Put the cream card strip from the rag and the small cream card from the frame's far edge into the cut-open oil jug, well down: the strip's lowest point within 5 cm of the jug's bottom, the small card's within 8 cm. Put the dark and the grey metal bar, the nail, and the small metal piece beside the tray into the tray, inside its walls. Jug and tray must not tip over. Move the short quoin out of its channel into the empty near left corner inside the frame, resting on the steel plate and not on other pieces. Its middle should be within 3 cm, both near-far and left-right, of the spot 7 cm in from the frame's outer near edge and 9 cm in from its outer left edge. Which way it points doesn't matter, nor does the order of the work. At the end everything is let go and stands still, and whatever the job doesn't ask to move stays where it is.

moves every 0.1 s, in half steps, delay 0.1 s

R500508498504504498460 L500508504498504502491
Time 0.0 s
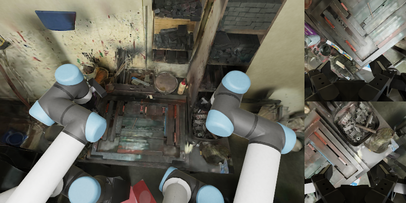C563 R565680323499600500570500429085 L434684329497600497570500429085

R498516496506506494460 L501518510496508504491
R495540488513516485460 L503542522491520511492
R493556482519522479460 L506560532487528515500
R492580472526530470470 L507584544483540521500
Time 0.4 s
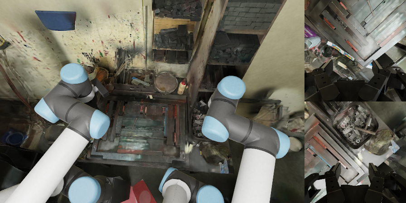C563 R565684322506600505566500425048 L435688332493600494565500424076

R490590471528534464482 L507594552484546525500
R490600467527538458500 L508602556484550529500
R490598467527538456500 L508602556486550531500
R490600465523538454500 L506604554488548533500
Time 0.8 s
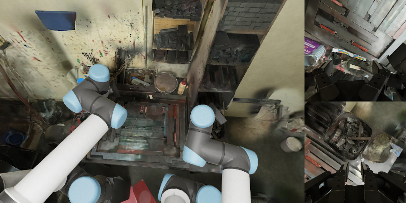C563 R564700317531593519548502412024 L436704342475596489540500409076

R490600465521538453500 L506604554490548533500
R490604467515536455500 L508604554492548535500
R492608468511532457500 L508604554494548532500
R494622476506522470500 L507602544496538526500
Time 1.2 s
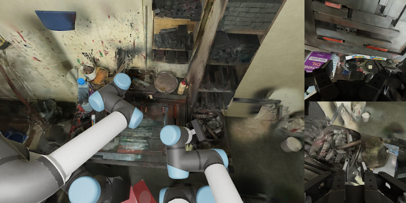C563 R562718311561577519526503404024 L438723353453588496511501401076

R497632480503514480500 L504596532497530520500
R499626488499506492500 L501572514499516512500
R499614490 L498552504500508506500
R500580494 L498526498
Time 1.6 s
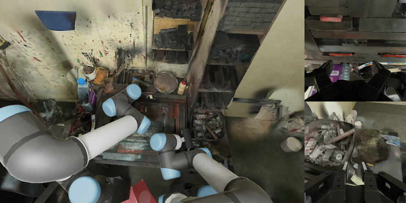C563 R561740309571568515518503402024 L438738358444582504494500400076

R501556492 L498514498
R502524494 L498502496
R501512492 L498502496
R500502494 L498502496
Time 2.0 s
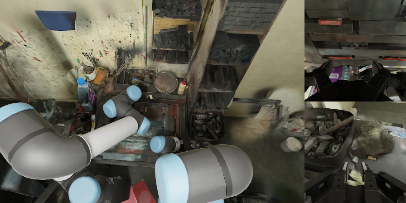C563 R561749309571568515518503402024 L438740359444582504494501400076

R502502494
R502502494
R502502496
hold
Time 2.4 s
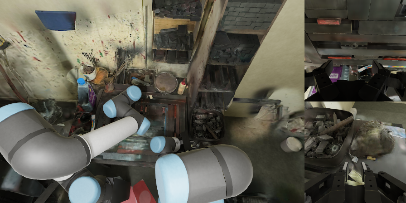C563 R561749309571568515518503402024 L438740358443582504494500400076

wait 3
R510506501 L500512500
R522512503 L500522500
R545528509 L498546500
R559540512 L498558500
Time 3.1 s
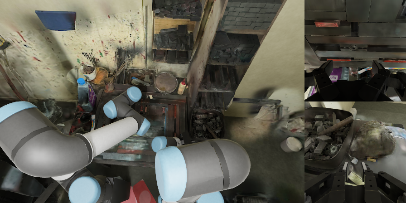C563 R564751309571568515518503402024 L438743358443582504494500400076

R549542509 L498554498
R530536504 L498538500
R510520501 L498518500
R506508500 L500508500
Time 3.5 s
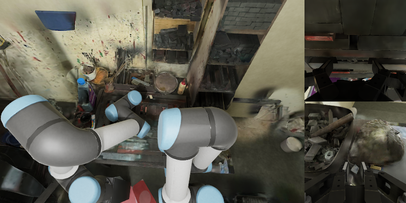C563 R571757311571568515518503402024 L438751358443582504494500400076

hold
hold
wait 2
R500500500500500500476 L500500502500500500460
R500500500500500500476 L500500502500500500460
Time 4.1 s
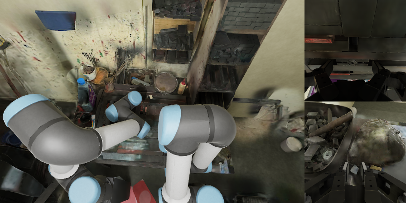C563 R572758311571568515518502402023 L438752358443582504494500400075

R500498500500500500477 L500496500500500500460
R500496500500500500484 L500494500500500500460
R500482500500500500484 L500482500500500500460
R500472500500500500484 L500470502500500500460
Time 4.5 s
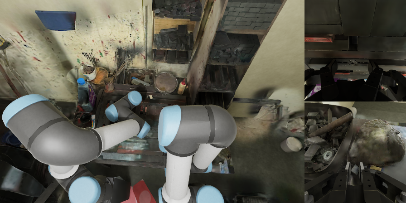C563 R572757311571568515518502402016 L438751358443582504494500400059

R500440498 L500444500
R500416496 L500426498500496500490
R504408502 L501434486500486500490
R507422510 L500456476500476500490
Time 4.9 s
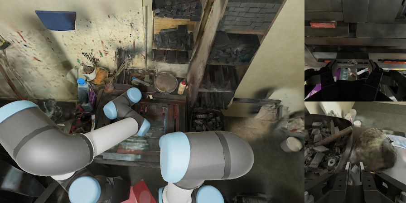C563 R572746310571568514518502402016 L437742357443582502495499400059

R516454533 L499482452502456500490
R522474553 L498492434502442498490
R533496578 L499498418502428498490
R538502590 L498500414502424498490
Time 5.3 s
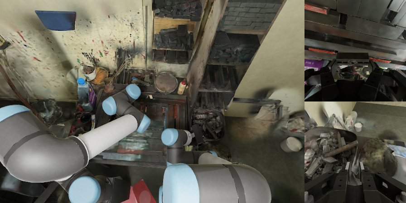C563 R575738316571568515518502402016 L437739347444582486524499403059

R533506574 L498500412502422500490
R521504551 L498500412500422500490
R509502521 L498500412500422500490
R503500512 L498500412500420500490
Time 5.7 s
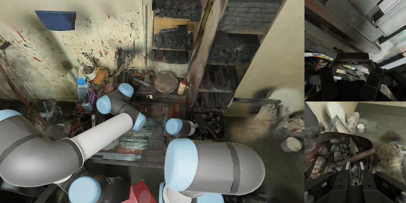C563 R580739328571568515518502402016 L437739331457582461567500426059

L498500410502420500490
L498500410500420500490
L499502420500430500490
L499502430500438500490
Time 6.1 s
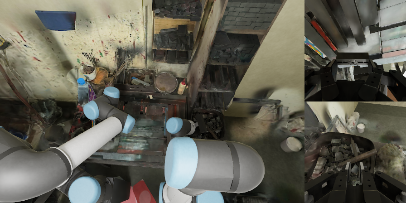C563 R580739328571569514518502402016 L437740314481582446594500467059

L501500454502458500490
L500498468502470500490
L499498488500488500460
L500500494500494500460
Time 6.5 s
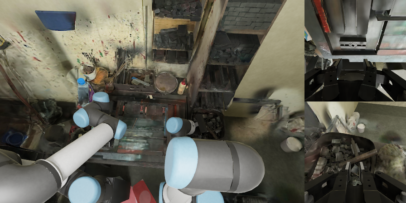C563 R580739329571568515518502402016 L437740306495582443600500492037

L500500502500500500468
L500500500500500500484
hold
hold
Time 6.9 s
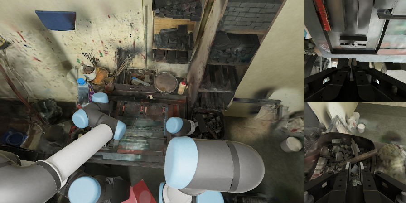C563 R580739329571568515518502402016 L437740305496582443600500493002

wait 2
R500510500 L500504500500500500540
R500522500 L500506502500500500540
R500546500 L500512502500502500540
R502562498 L500514502500502500540
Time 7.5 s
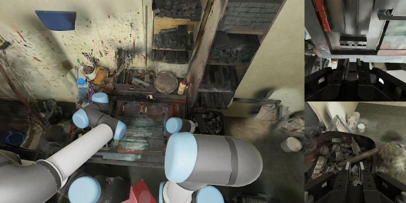C563 R580741329571568515518503402016 L437740305496582443600500493022

R502558496 L498518502500502500540
R502542496 L498520500500502500535
R500518496 L498522500500502500523
R500508496 L498520500500502500510
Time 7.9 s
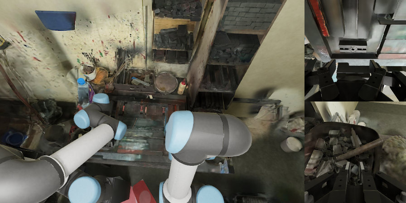C563 R580750329572568515518503402016 L437743306496582443600500492071

R500500496500500500514 L498526500
R500500498500500500510 L498534500
R500500498500500500510 L498538498
L498536498
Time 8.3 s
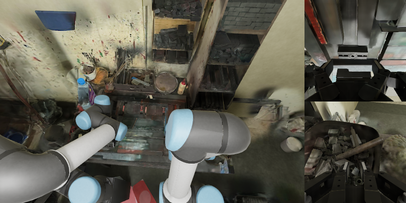C563 R580750329572568515518503402025 L437748306495582443600500492076

L498522496
L498510498
hold
hold
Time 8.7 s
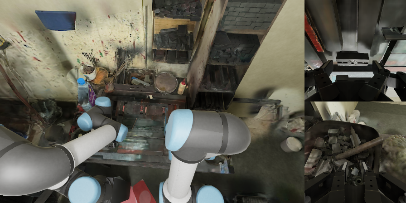C563 R580750329571568515518503402026 L437752306495582443600500492076

L498502498500502500460
L498502498500502500460
L500498498500502500460
L500494500500500500460
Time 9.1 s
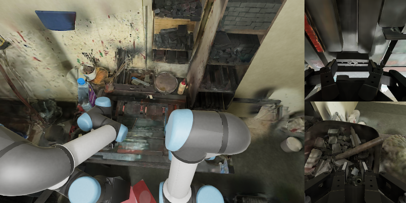C563 R580750329571568515518503402026 L436752306495582443600500491059

L500480500500498500460
L502468498500498500460
L502472500
L502490500500498500490
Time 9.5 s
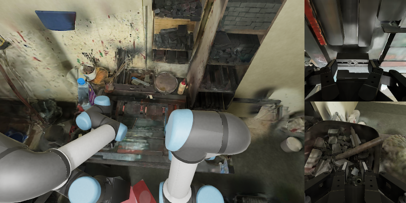C563 R580750329571568515518503402026 L436748306495582443600500492059

L502512500500496500490
L502524498
L502520498
L500508500
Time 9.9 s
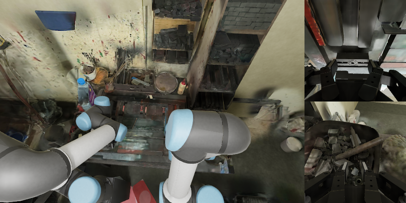C563 R580750329572568515518503402026 L437750305496582443600500493059

L500498500500498500517
L500498500500498500517
L502498500500500500517
L500500500500500500512
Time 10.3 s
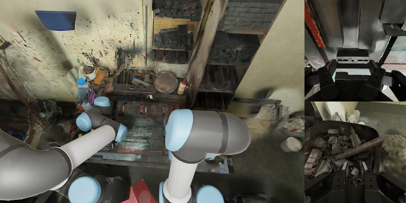C563 R580750329572568515518503402026 L437750305496582443600500494070

hold
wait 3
R500486500 L500488500
R500472500 L500476500
R500440500 L496454502
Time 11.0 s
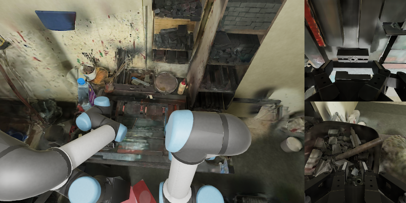C563 R580749329572568515518503402026 L436749305496582443600500494076

R500418500 L492442505
R484414503500496504500 L475446512502498504460
R470430506498492506500 L457462517504496506460
R439460510497482512500 L426478527505494512460
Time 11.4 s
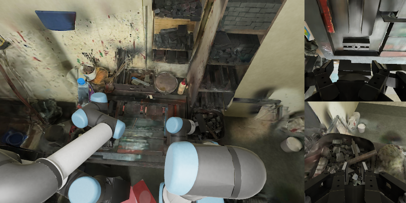C563 R579736329570569516519502402026 L434740306496582443600502494066

R419478515495476516500 L404484532505492514470
R389494519494468524500 L384488540505492520485
R375498522492466527500 L378488540505490520495
R365500521488462527500 L379492542503490520500
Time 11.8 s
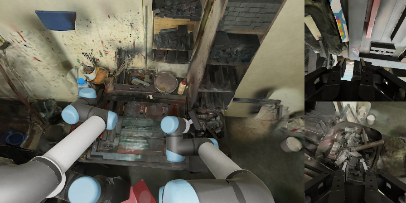C563 R563732331559578523534502406026 L416737312490583445599511499028

R365500521486462527500 L382496540503490518500
R365498521484462525500 L408514530501494516500
R363498521484462525500 L429528523501494512500
R363498521481462523500 L463536512500496506500
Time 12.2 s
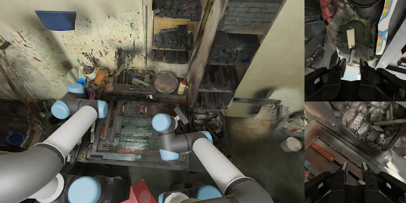C563 R538732334538588527555502417026 L397738319484583446597522505028

R365500519481462523500 L480532507
R365500519479462519500 L496518500
R365502519477462520500 L498508498
R365502519475460518500
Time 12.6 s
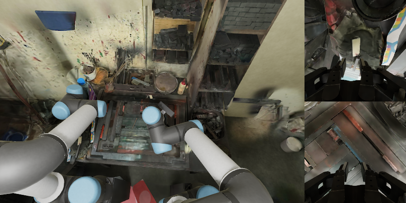C563 R514732338519595523574501432026 L394742320483583446597524507028

R365502517475462518500
R367504517475462514500
R369506517473462512500
R395520513477468510500
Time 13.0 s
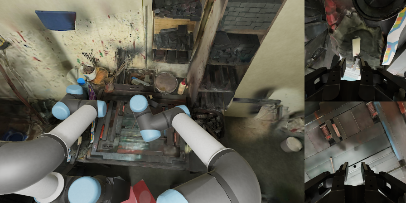C563 R489732341505599510588501452026 L393742320483583446597524507028

R416534510482476507500
R454542505490488503500
R474540504494492500500
R492524501
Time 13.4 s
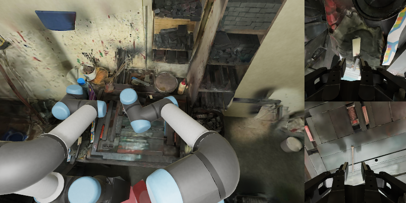C563 R476737342500600501593500464026 L393743320483583446597524507028

R494512502
R498502500
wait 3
R498518500 L498512500
R496536500 L496526500
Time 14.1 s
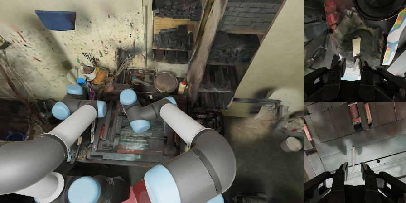C563 R475740343500600500594500466026 L393743320483583446597524507028

R496548500 L496548498
R496548498 L496562496
R498536496 L498556498
R500524496 L498540500
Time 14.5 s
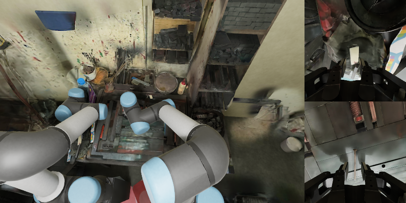C563 R474747343500600500594500466026 L393751320483583446597524507028

R502512496 L500518500
R502506498 L500508498
R502504498
R502504498
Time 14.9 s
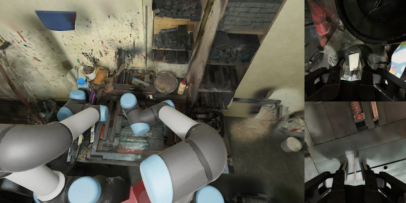C563 R474749343500600500594500466026 L392755320483583446597524507028

hold
hold
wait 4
R500500500500502500473 L500500500500500500472
R500500500500502500473 L500500500500500500472
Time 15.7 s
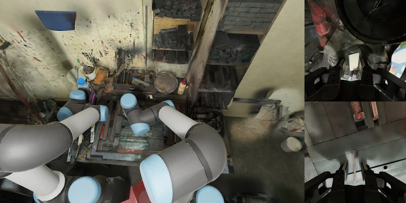C563 R475749342500600500594500466025 L392755320483583446597524507027

R500498500500500500475 L500498500500500500474
R500496500500500500490 L500496500500500500482
R500484500 L500482500500500500482
R500470500 L500470500500500500482
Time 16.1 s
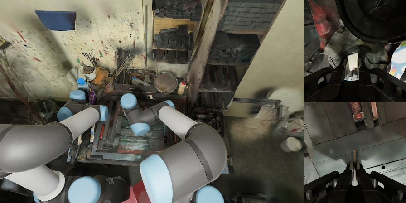C563 R475749342500600500594500465004 L392755319483582446597524506018

R500442502 L500444502
R498420502 L500424504
R498424504 L500428504
R498442504 L500448504
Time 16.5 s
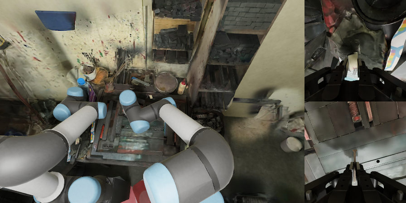C563 R475742342501600499594499465004 L392747319483582445597524506018

R498470504 L500476504
R496482504 L500488504
R496492504 L500496504
R498492504 L500496504
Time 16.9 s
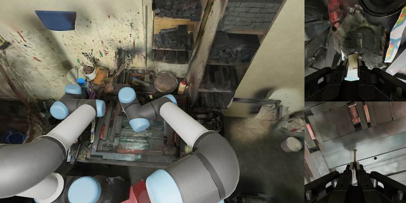C563 R475735342501600499594499465004 L392740319483582446597524506018

R498492504 L500496504
R498492502 L500496502
R498496502
hold
hold
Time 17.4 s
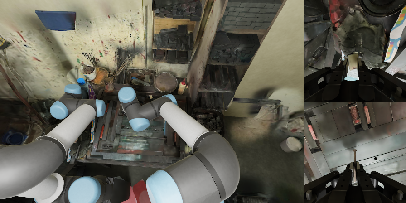C563 R475735342500600500594500465004 L392740319483582446597524506018

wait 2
R512500501 L501496508506502500490
R526500502500498500496 L501494516512502501490
R564500504500494500496 L503488538530504500490
R593502506500492500496 L505484552542504499490
R629502508500490500496 L507476572558508498490
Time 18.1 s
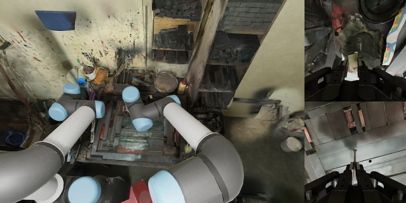C563 R481735343500600500594500467004 L392738324482588457597523508018

R645504508500490500496 L507472582564510498490
R657504508500488500496 L506468590572514495490
R657504508500490500496 L508466590572516493490
R655504510500488500496 L508466588571518489490
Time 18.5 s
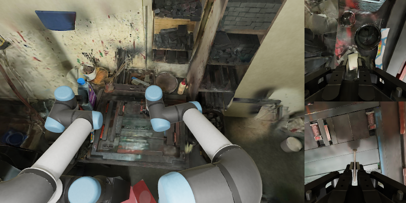C563 R507735345500600500597500474004 L393733339483599498598517510018

R655504510500490500496 L508466588569518489490
R655506508500488500496 L508468586569520487490
R657506506500490500496 L508468586569520487490
R655506506498488500496 L507474576559520488490
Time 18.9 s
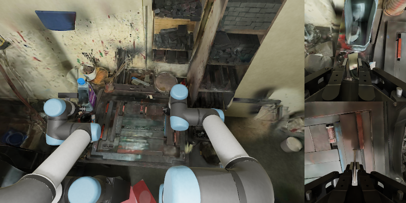C563 R536735347500600500598500481004 L395726356492590544600507504018

R655504508498490500496 L506478566551518489490
R655504508500488500496 L505486544534514492490
R655504508500490500496 L504492526524508494490
R639506507500490500496 L503500510510504497490
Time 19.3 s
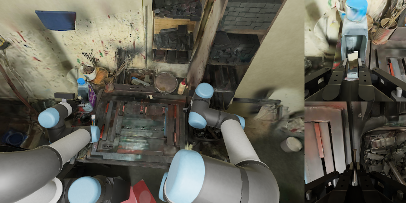C563 R564736349500600500599500488004 L396721368504572569600500494018

R623506506498492500496 L502504504
R584506502500494500496 L502506498
R558504502 L502504498
R524504500 L502504498
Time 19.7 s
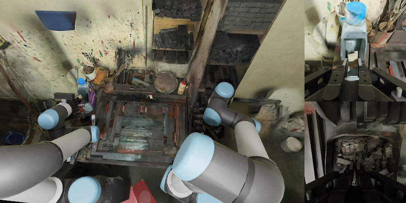C563 R584736350500600500600500493004 L396721368505570571600500493018

R512504499
R502504498
R502504498
R500504498
R500504498
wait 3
R500514498 L498510506
R500528498 L499520512
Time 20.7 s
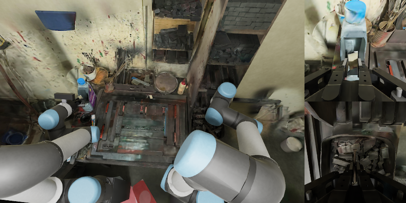C563 R586737350500600500600500493004 L396721368505570571600500493018

R500556500 L498544524
R500576500 L496558532
R500572500 L496564528
R500552498 L497558516
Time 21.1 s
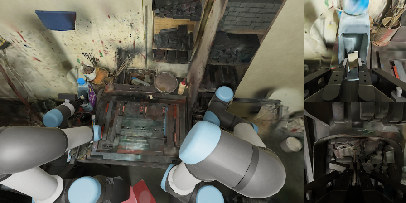C563 R586747350500600500600500493004 L396730372505570571600500493018

R500522498 L496544506
R500510498 L498534504
R500500498498498500514 L498514502
R500500500498498500513 L498504500
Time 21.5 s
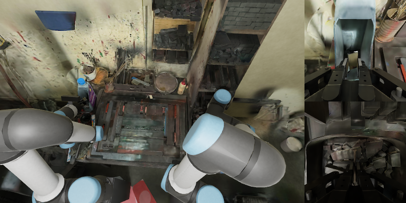C563 R586751350500600500600500493004 L396737374505570571600500493018

R500498500500498500513 L496498500500500500514
L496498500500500500505
L496498502500500500505
hold
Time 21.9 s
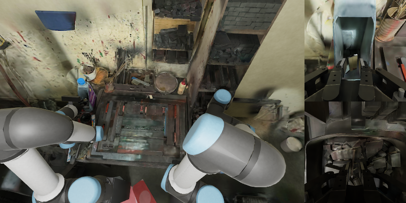C563 R586751350500600500600500494017 L396738374506570571600499493025

hold
hold
hold
hold
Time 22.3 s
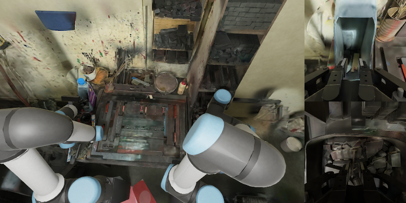C563 R586751350500600500600500494017 L395738374505570571600499493023

hold
R500486500 L500486500
R500472500 L500472500
R500434500 L501452490
R500408500 L501444478
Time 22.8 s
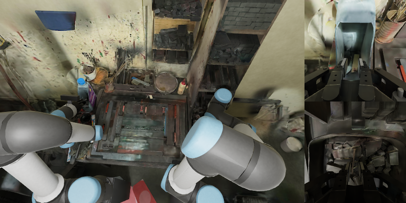C563 R586749350500600500600500494017 L395736374505570571600499493023

R499372492500506500540 L499450448492502501500
R501358482500512500540 L497464424486502501500
R502350470500518500540 L497488394472502502500
R504352464500520500540 L498506378462502505500
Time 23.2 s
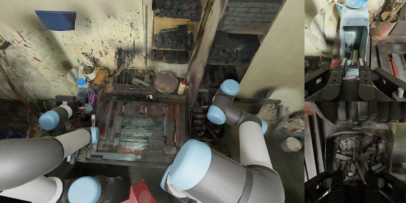C563 R586725347500600500599500490036 L395727364506575566600499492023

R503354460500522500540 L497518366454502505500
R503354460502522500531 L497520364454502505500
R503354460502522500520 L497522364454502503500
R503354460500522500508 L495522364454502505500
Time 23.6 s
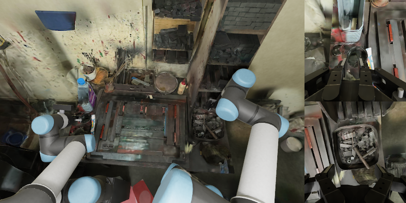C563 R586702341500600499598500478076 L395729343504589546600500491023

R503354460500522500500 L495522362454502505500
R503354460500522500500 L495520362454502505500
R503354460502522500500 L497522364454502505500
R503354462500524500500 L497524366454502505500
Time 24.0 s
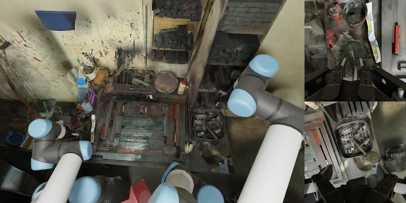C563 R586675334500600500594500466084 L394733318502598518599500490023

R503356460500524500500 L497536392462502505500
R503354460500524500500 L498546414470502504500
R502370464500520498500 L499548452484502503500
R502384470500518498500 L500542474492500501500
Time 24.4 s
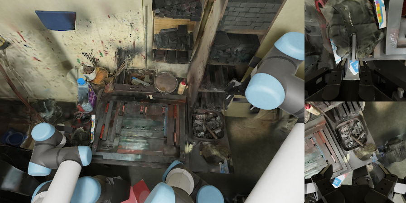C563 R587645325500600500587500451084 L393740296499600492599500489023

R503424480500512500500 L500524494
R505448486500508502500 L500512496
R504482494
R504492498
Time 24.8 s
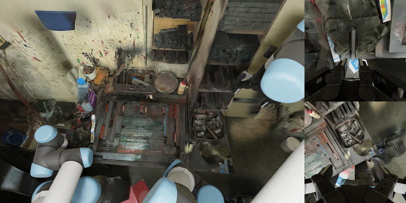C563 R587631322500600500584500445084 L393743294500600491599499489023

hold
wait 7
L500510502
L500518502
L500538504
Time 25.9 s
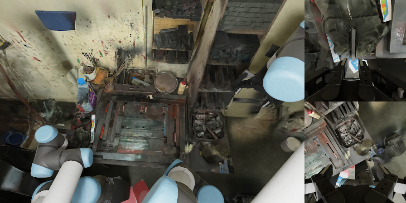C563 R587631321500600500583500445084 L393745294500600490599499489023

L500550504
L502548502
L502534500
L502516500
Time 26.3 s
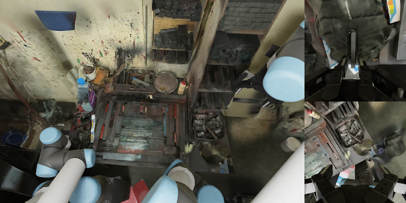C563 R587631321500600500583500445084 L393753294500600490599499489023

L500506502
hold
hold
hold
L500500500500500500477
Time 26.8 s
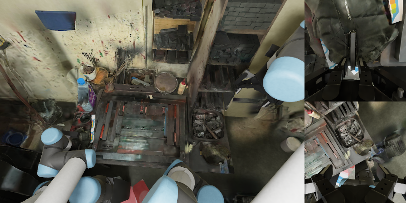C563 R587631321500600500583500445084 L393754294500600490599499489023

L500498500500500500477
L500496500500500500479
L500492500500500500491
L500480502500500500490
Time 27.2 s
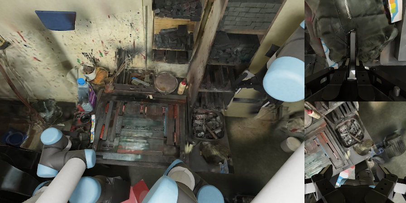C563 R587631321500600500583500445084 L393753294500599490599499489010

L500466502500500500490
L500440502
L500424502
L500428504
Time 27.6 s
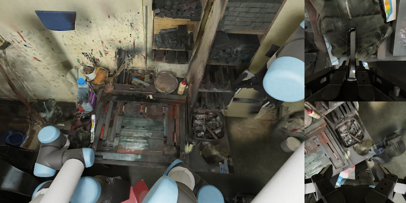C563 R587631321500600500583500445084 L393749294500599489599499489010

L500446504
L500472504
L500486504
hold
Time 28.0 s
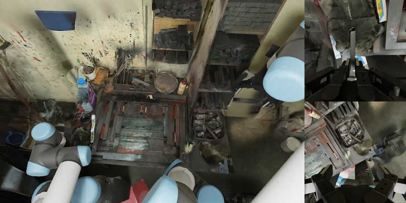C563 R587631321500600500583500445084 L393738294500599489599499489010

hold
L514498505
L529496508
L565496516
L594494522
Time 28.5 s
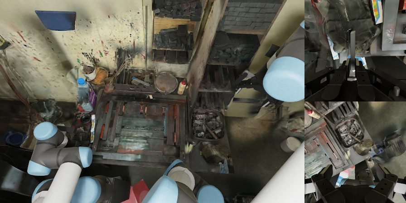C563 R587631321500600500583500445084 L397737295499599490599500489010

L628494530
L644492533
L655494536
L657494534
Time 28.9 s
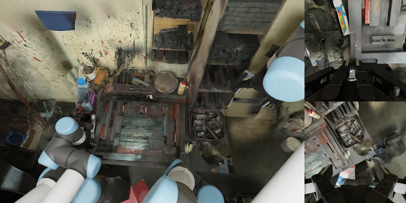C563 R587631321500600500583500445084 L419736301499599490599500489010

L657492536500498500490
L657490536
L655492536
L655492536
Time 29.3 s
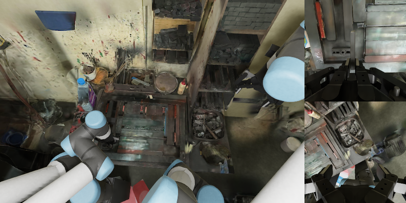C563 R587631321500600500583500445084 L448735307499599490600500490010

L657492536
L657490536500498500490
L657492536
L657492536
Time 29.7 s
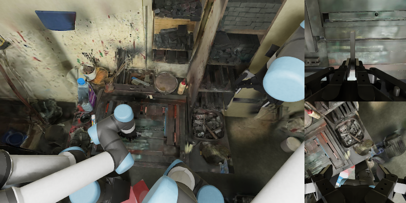C563 R587631321500600500583500445084 L476733314499599490600500491010

L657492536
L657492536
L657492536500498500490
L657492536
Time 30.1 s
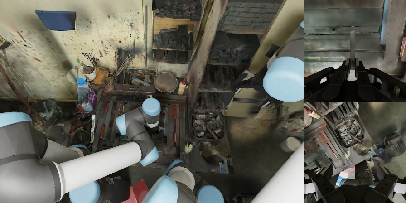C563 R587631321500600500583500445084 L505732321499600490600500491010

L655492534
L655492534
L655494534
L657494534500498500490
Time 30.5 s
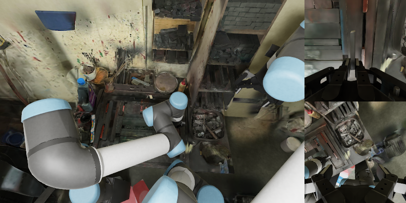C563 R587631321500600500583500445084 L533730327499600490600500492010

L655494534
L655494534
L655494536
L655494534
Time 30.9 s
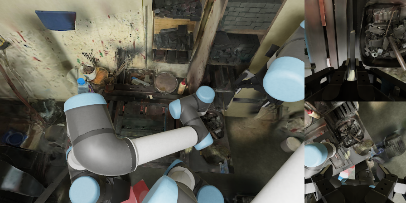C563 R587631321500600500583500445084 L562729334499600491600500493010

L644496531498498500490
L634500527
L602520521
L575538515
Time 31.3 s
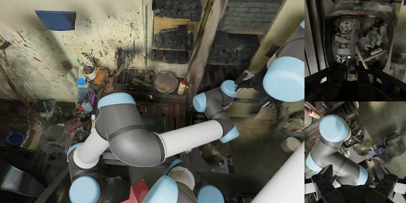C563 R587631321500600500583500445084 L587728340499599490600500494010

L539570507
L522588503
L506580500
L504558498
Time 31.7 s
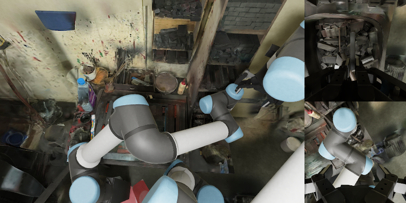C563 R587631321500600500583500445084 L595738342499599490600500494010

L500528498
L500514498
L500502498500500500514
L500502498500500500513
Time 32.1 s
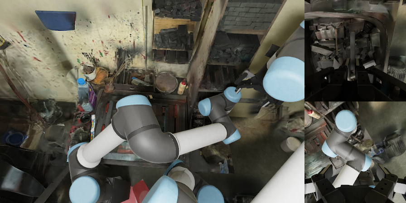C563 R587631321500600500583500445084 L595745342499599490600500494010

L500502498500500500513
hold
hold
hold
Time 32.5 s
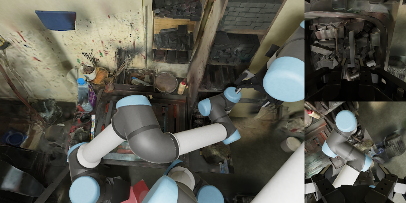C563 R587631321500600500583500445084 L595745342499599490600500494023

L500486498
L500472498
L492444503
L487426509502498500500
L459434523502496498500
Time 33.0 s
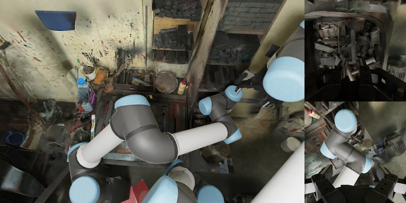C563 R587631321500600500583500445084 L594740342499599490600501494023

L438454534502494498500
L399476553504490498500
L378484564504488500500
L358490571506486500500
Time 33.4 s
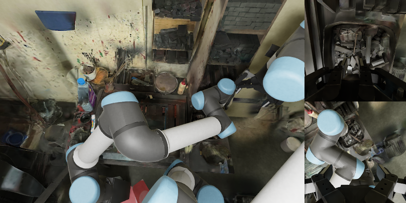C563 R587631321500600500583500445084 L581733348500600491600500498023

L359492573506488500500
L356492572506486500500
L357492574506488500500
L356492572504486500500
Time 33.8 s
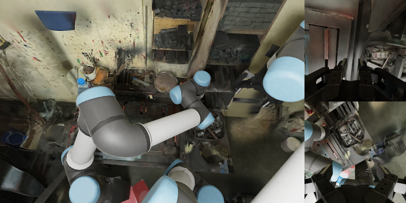C563 R587631321500600500583500445084 L556733360500600494600500506023

L357492574506488500500
L354492572506486500500
L354492572506488500500
L356496572504486500500
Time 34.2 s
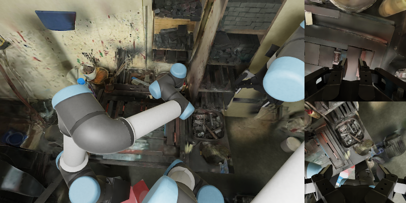C563 R587631321500600500583500445084 L529733373500600497599500514023

L358498571504488500500
L382512558504488500500
L405524546504492500500
L448534528504494500500
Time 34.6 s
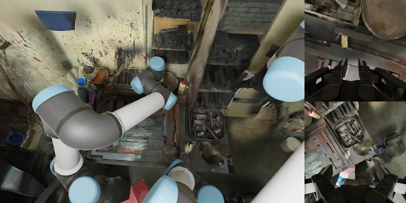C563 R587631321500600500583500445084 L506734384500600499598500522023

L469536516
L490522505
L492510503
L496500502
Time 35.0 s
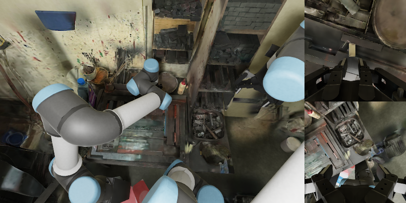C563 R587631321500600500583500445084 L501739387500600501597499523023

L496500502
L496500502
L496500502
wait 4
L497510508
L495520514
L492540527500496500500
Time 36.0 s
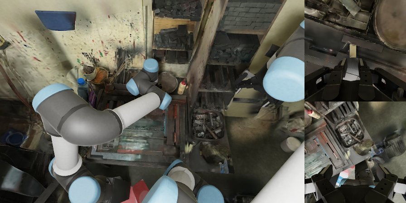C563 R587631321500600500583500445084 L501740387500600501597500523023

L490554535
L492552527
L497540514
L500524504
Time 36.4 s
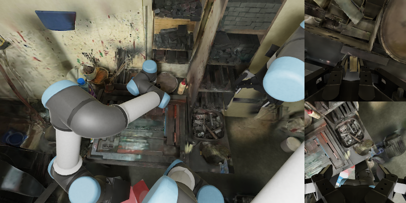C563 R587631321500600500583500445084 L499749392500600501597500525023

L500518502
L500508500
L500504500
hold
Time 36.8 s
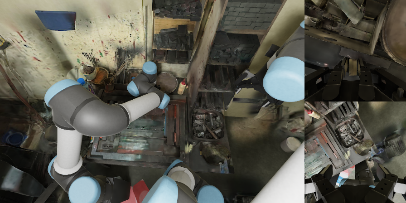C563 R587631321500600500583500445084 L499751392500600501597500525023

hold
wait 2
L500500500500498500477
L500500500500498500477
L500498500500498500479
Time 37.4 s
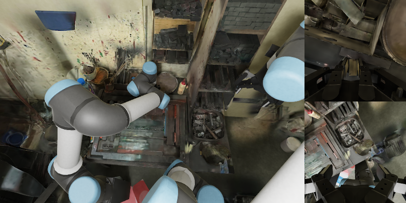C563 R587631321500600500583500445084 L499752392500600501597500526018

L500496500500500500484
L500484500500500500484
L500470500500500500484
L496442500
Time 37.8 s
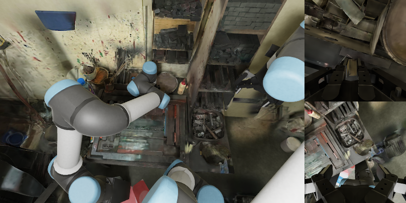C563 R587631321500600500583500445084 L499751392500600500597500526016

L494422498
L474424496506502502490
L455440491512504501490
L419460483518508503490
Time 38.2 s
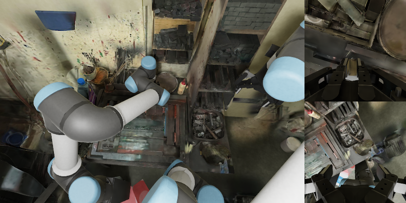C563 R587631321500600500583500445084 L496740392499600502597500525016

L396470475522510505490
L374474470526512506490
L368474469530512506490
L364472469530512504490
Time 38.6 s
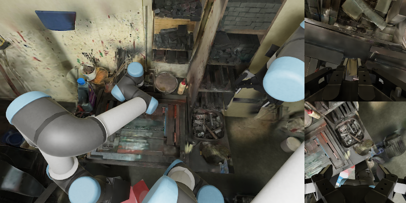C563 R587631321500600500583500445084 L477735387497599516598500518016

L364474469530512504490
L364474469530512502490
L362476467530512502490
L364474467530512502490
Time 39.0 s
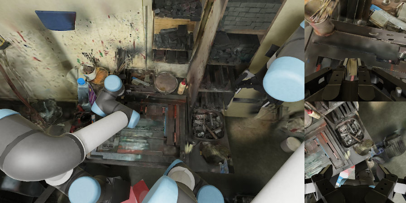C563 R587631321500600500583500445084 L452731381496594535599500510016

L364476467530512502490
L364474467530512502490
L364476467530512500490
L366474467530512500490
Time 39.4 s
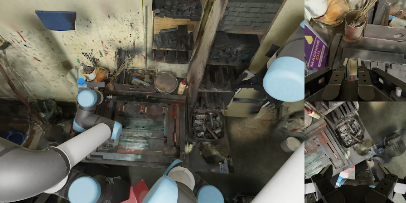C563 R587631321500600500583500445084 L427727376499585552600500503016

L365476465530512498490
L380480468526512498490
L394484473522510499490
L431490483514506499490
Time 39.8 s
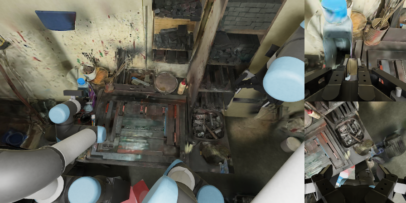C563 R587631321500600500583500445084 L403723370504574567600500495016

L453494487510504499490
L482498493
L492498497
hold
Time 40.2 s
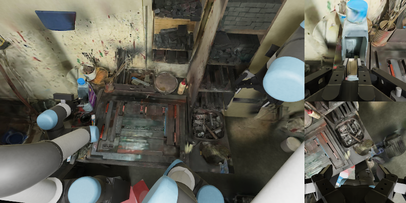C563 R587631321500600500583500445084 L395722368506570571600500492016

hold
L502508504
L503518510
L504542524500498500490
L504558536
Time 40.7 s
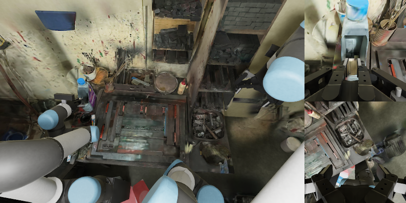C563 R587631321500600500583500445084 L395723368506570571600500492016

L504564532
L503558520
L504544506
L504534504
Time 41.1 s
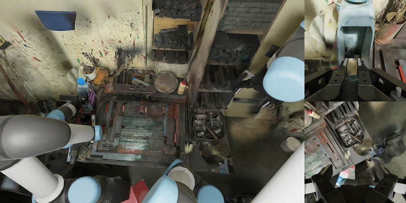C563 R587631321500600500583500445084 L395735373505570571600500493016

L504516502
L502506502
L502498502500498500514
L502498502500498500505
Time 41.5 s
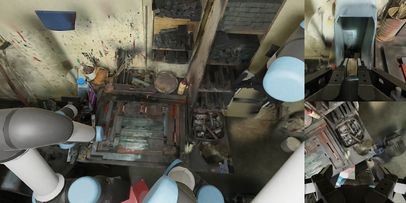C563 R587631321500600500583500445084 L395738374505570571600500493016

L502498502500500500505
hold
hold
hold
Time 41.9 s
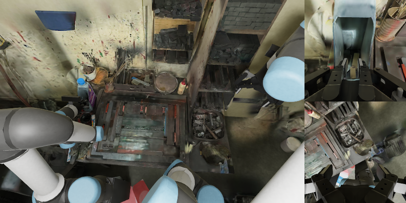C563 R587631321500600500583500445084 L395738374505570571600500493021

hold
L502486500
L502474500
L501454490
L499446480
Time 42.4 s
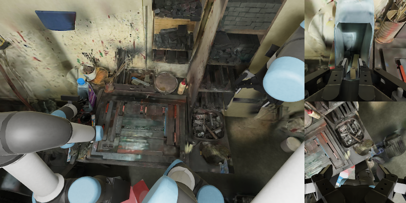C563 R587631321500600500583500445084 L395735374505570571600500494021

L497450452494500500500
L495464430488500501500
L491490400474500502515
L486508385464502502515
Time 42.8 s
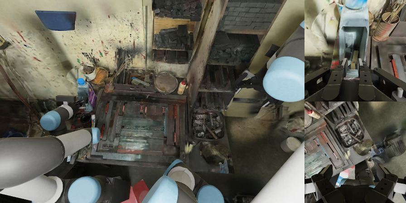C563 R587631321500600500583500445084 L395727364504574567600500493022

L483520371454502503514
L483522369454504503500
L483522369454502503500
L481524369454502505500
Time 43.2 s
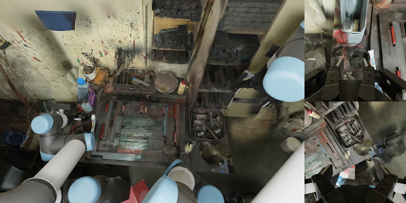C563 R587631321500600500583500445084 L393730341504590544600500492036

L481524367452502505500
L483524367452504505500
L483522369454502503500
L483522371454502505500
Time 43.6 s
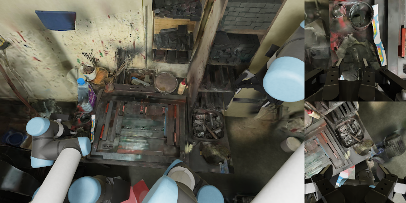C563 R587631321500600500583500445084 L390735317502599515600500490036

L481524371454502505500
L484526373454504505500
L487536397464502504500
L491546418472502504500
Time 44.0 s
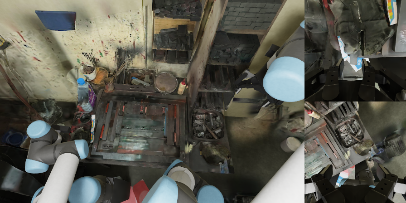C563 R587631321500600500583500445084 L387739294499599486599500488036

L493546454484500503500
L496540474492500501500
L498524494
L500512496
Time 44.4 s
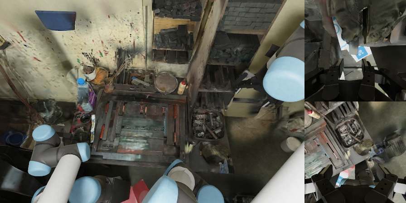C563 R587631321500600500583500445084 L386746286497597477599500488036

hold
hold
hold
L500512496498502500500
L500524496
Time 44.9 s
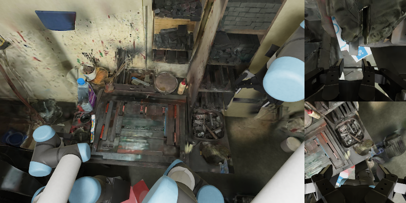C563 R587631321500600500583500445084 L386747286497597477599500488036

L500544494500506500500
L500558496500506500500
L500552496
L500540498
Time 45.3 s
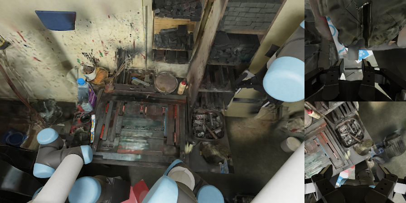C563 R587631321500600500583500445084 L386755285497597477599500485036

L500518500
L500508498
hold
hold
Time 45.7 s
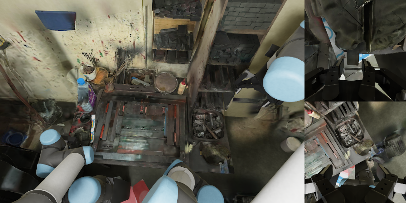C563 R587631321500600500583500445084 L386759285496597477599500485036

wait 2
L500502500
L500504500
L500502500500500500464
L500500500500500500464
L500498500500500500466
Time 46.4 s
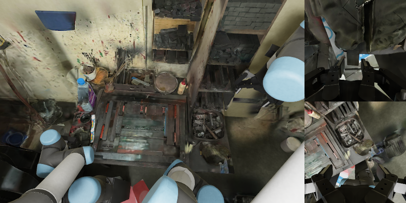C563 R587631321500600500583500445084 L386759285496597477599500485029

L500496500500500500477
L497496488500500500476
L496496476500500500476
L493492460
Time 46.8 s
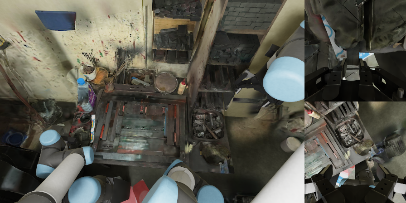C563 R587631321500600500583500445084 L385759283496597476599500485024

L493486452
L494462462
L495442478
L498416494
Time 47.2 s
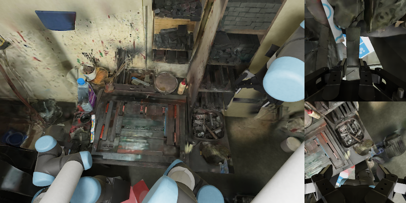C563 R587631321500600500583500445084 L384754276496597476599500484024

L498406496
L498422500
L498446500
L500476500
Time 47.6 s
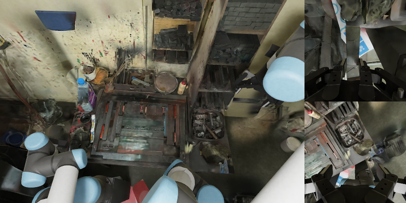C563 R587631321500600500583500445084 L384740275496597476599500484024

L500488502
hold
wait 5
L511498509
L521496517
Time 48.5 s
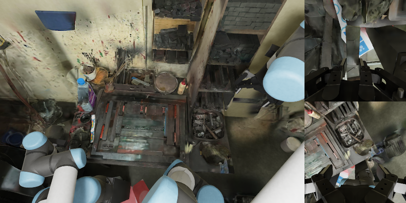C563 R587631321500600500583500445084 L384738275496597476599500485024

L549490541
L570486560
L601482579
L616482587
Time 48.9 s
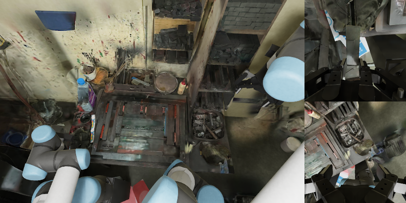C563 R587631321500600500583500445084 L394736283496597476599500485024

L632484583
L637486575
L644490561
L646492554500498500490
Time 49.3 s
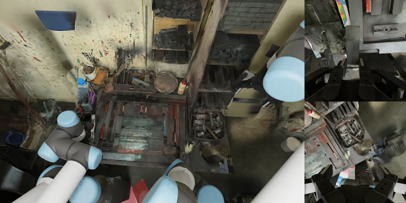C563 R587631321500600500583500445084 L417733298496597477599500485024

L649498542
L653498538
L655500534500498500490
L655500534
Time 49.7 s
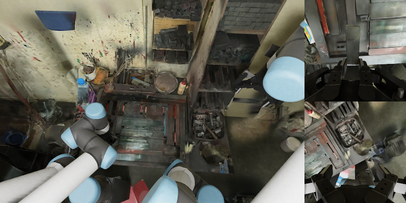C563 R587631321500600500583500445084 L445732306497597477599500486024

L653502534500496500490
L653500534
L653500534
L652500532498498500490
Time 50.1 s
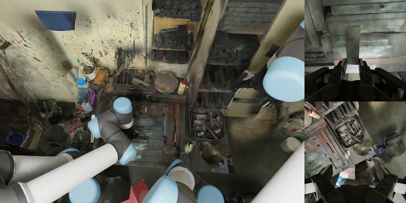C563 R587631321500600500583500445084 L473732313497597477599500488024

L652502532
L652502532500496500490
L654502532
L654500532
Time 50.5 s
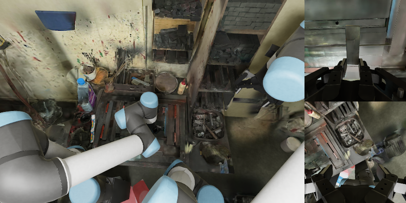C563 R587631321500600500583500445084 L497732318498597476599500489024

L655500534498498500490
L653502534
L650504532498496500490
L650504530
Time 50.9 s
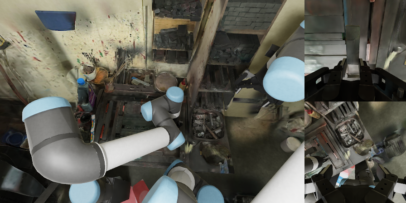C563 R587631321500600500583500445084 L529732326498597476600500491024

L650502530
L652502532500498502490
L642506529
L632510527
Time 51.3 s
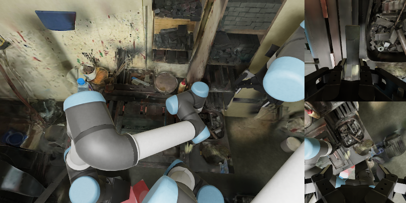C563 R587631321500600500583500445084 L557731332499597476600500493024

L598528520500498500490
L573544513
L536574504
L520590503
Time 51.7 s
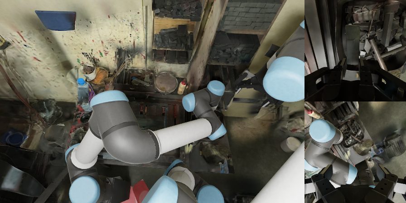C563 R587631321500600500583500445084 L575736336499597477600500494024

L504580500
L502558498
L498530496
L498516496
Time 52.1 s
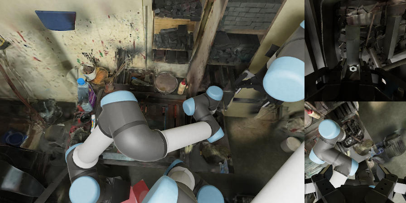C563 R587631321500600500583500445084 L576748336499597477600499494024

L498506496498500502514
L498504496498500502513
L500504498500500500513
L500504498500500500506
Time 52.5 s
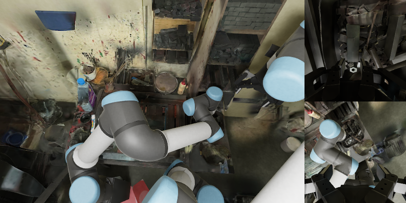C563 R587631321500600500583500445084 L576749336499597476600500494034

hold
hold
hold
L500488500
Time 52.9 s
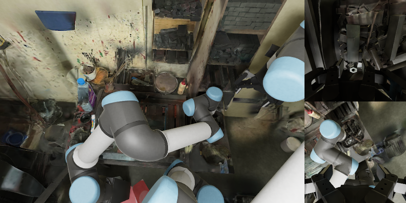C563 R587631321500600500583500445084 L576749336499597476600500494037

L500474500
L500434500
L500402500
L502380500500500498540
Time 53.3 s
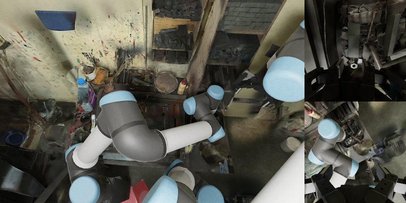C563 R587631321500600500583500445084 L576743336498597476600500494037

L502380502500500498540
L502408502500500498540
L500436502502500500534
L500470502502500500521
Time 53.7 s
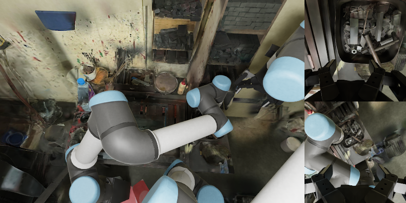C563 R587631321500600500583500445084 L576725336498597476600500494070

L500482502500500500509
L500492502
L500494502
L500496502
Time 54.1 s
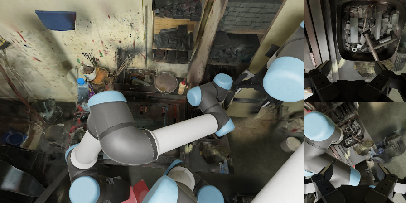C563 R587631321500600500583500445084 L576722336498597476600501494085

L500496502
L500496502
L498498502
hold
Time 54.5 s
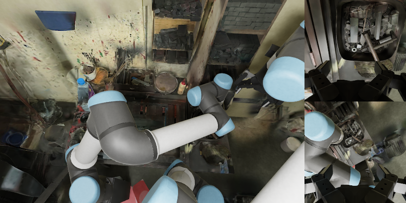C563 R587631321500600500583500445084 L576722336498597476600500494085

hold
hold
hold
hold
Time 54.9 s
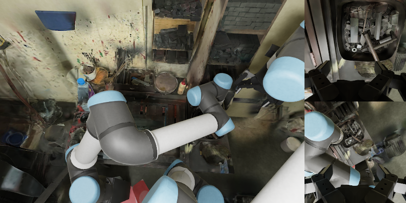C563 R587631321500600500583500445084 L576722336498597476600500494085

hold
hold
hold
hold
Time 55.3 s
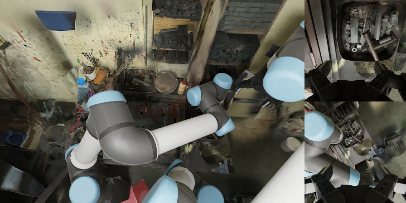C563 R587631321500600500583500445084 L576722336498597476600500494085

done
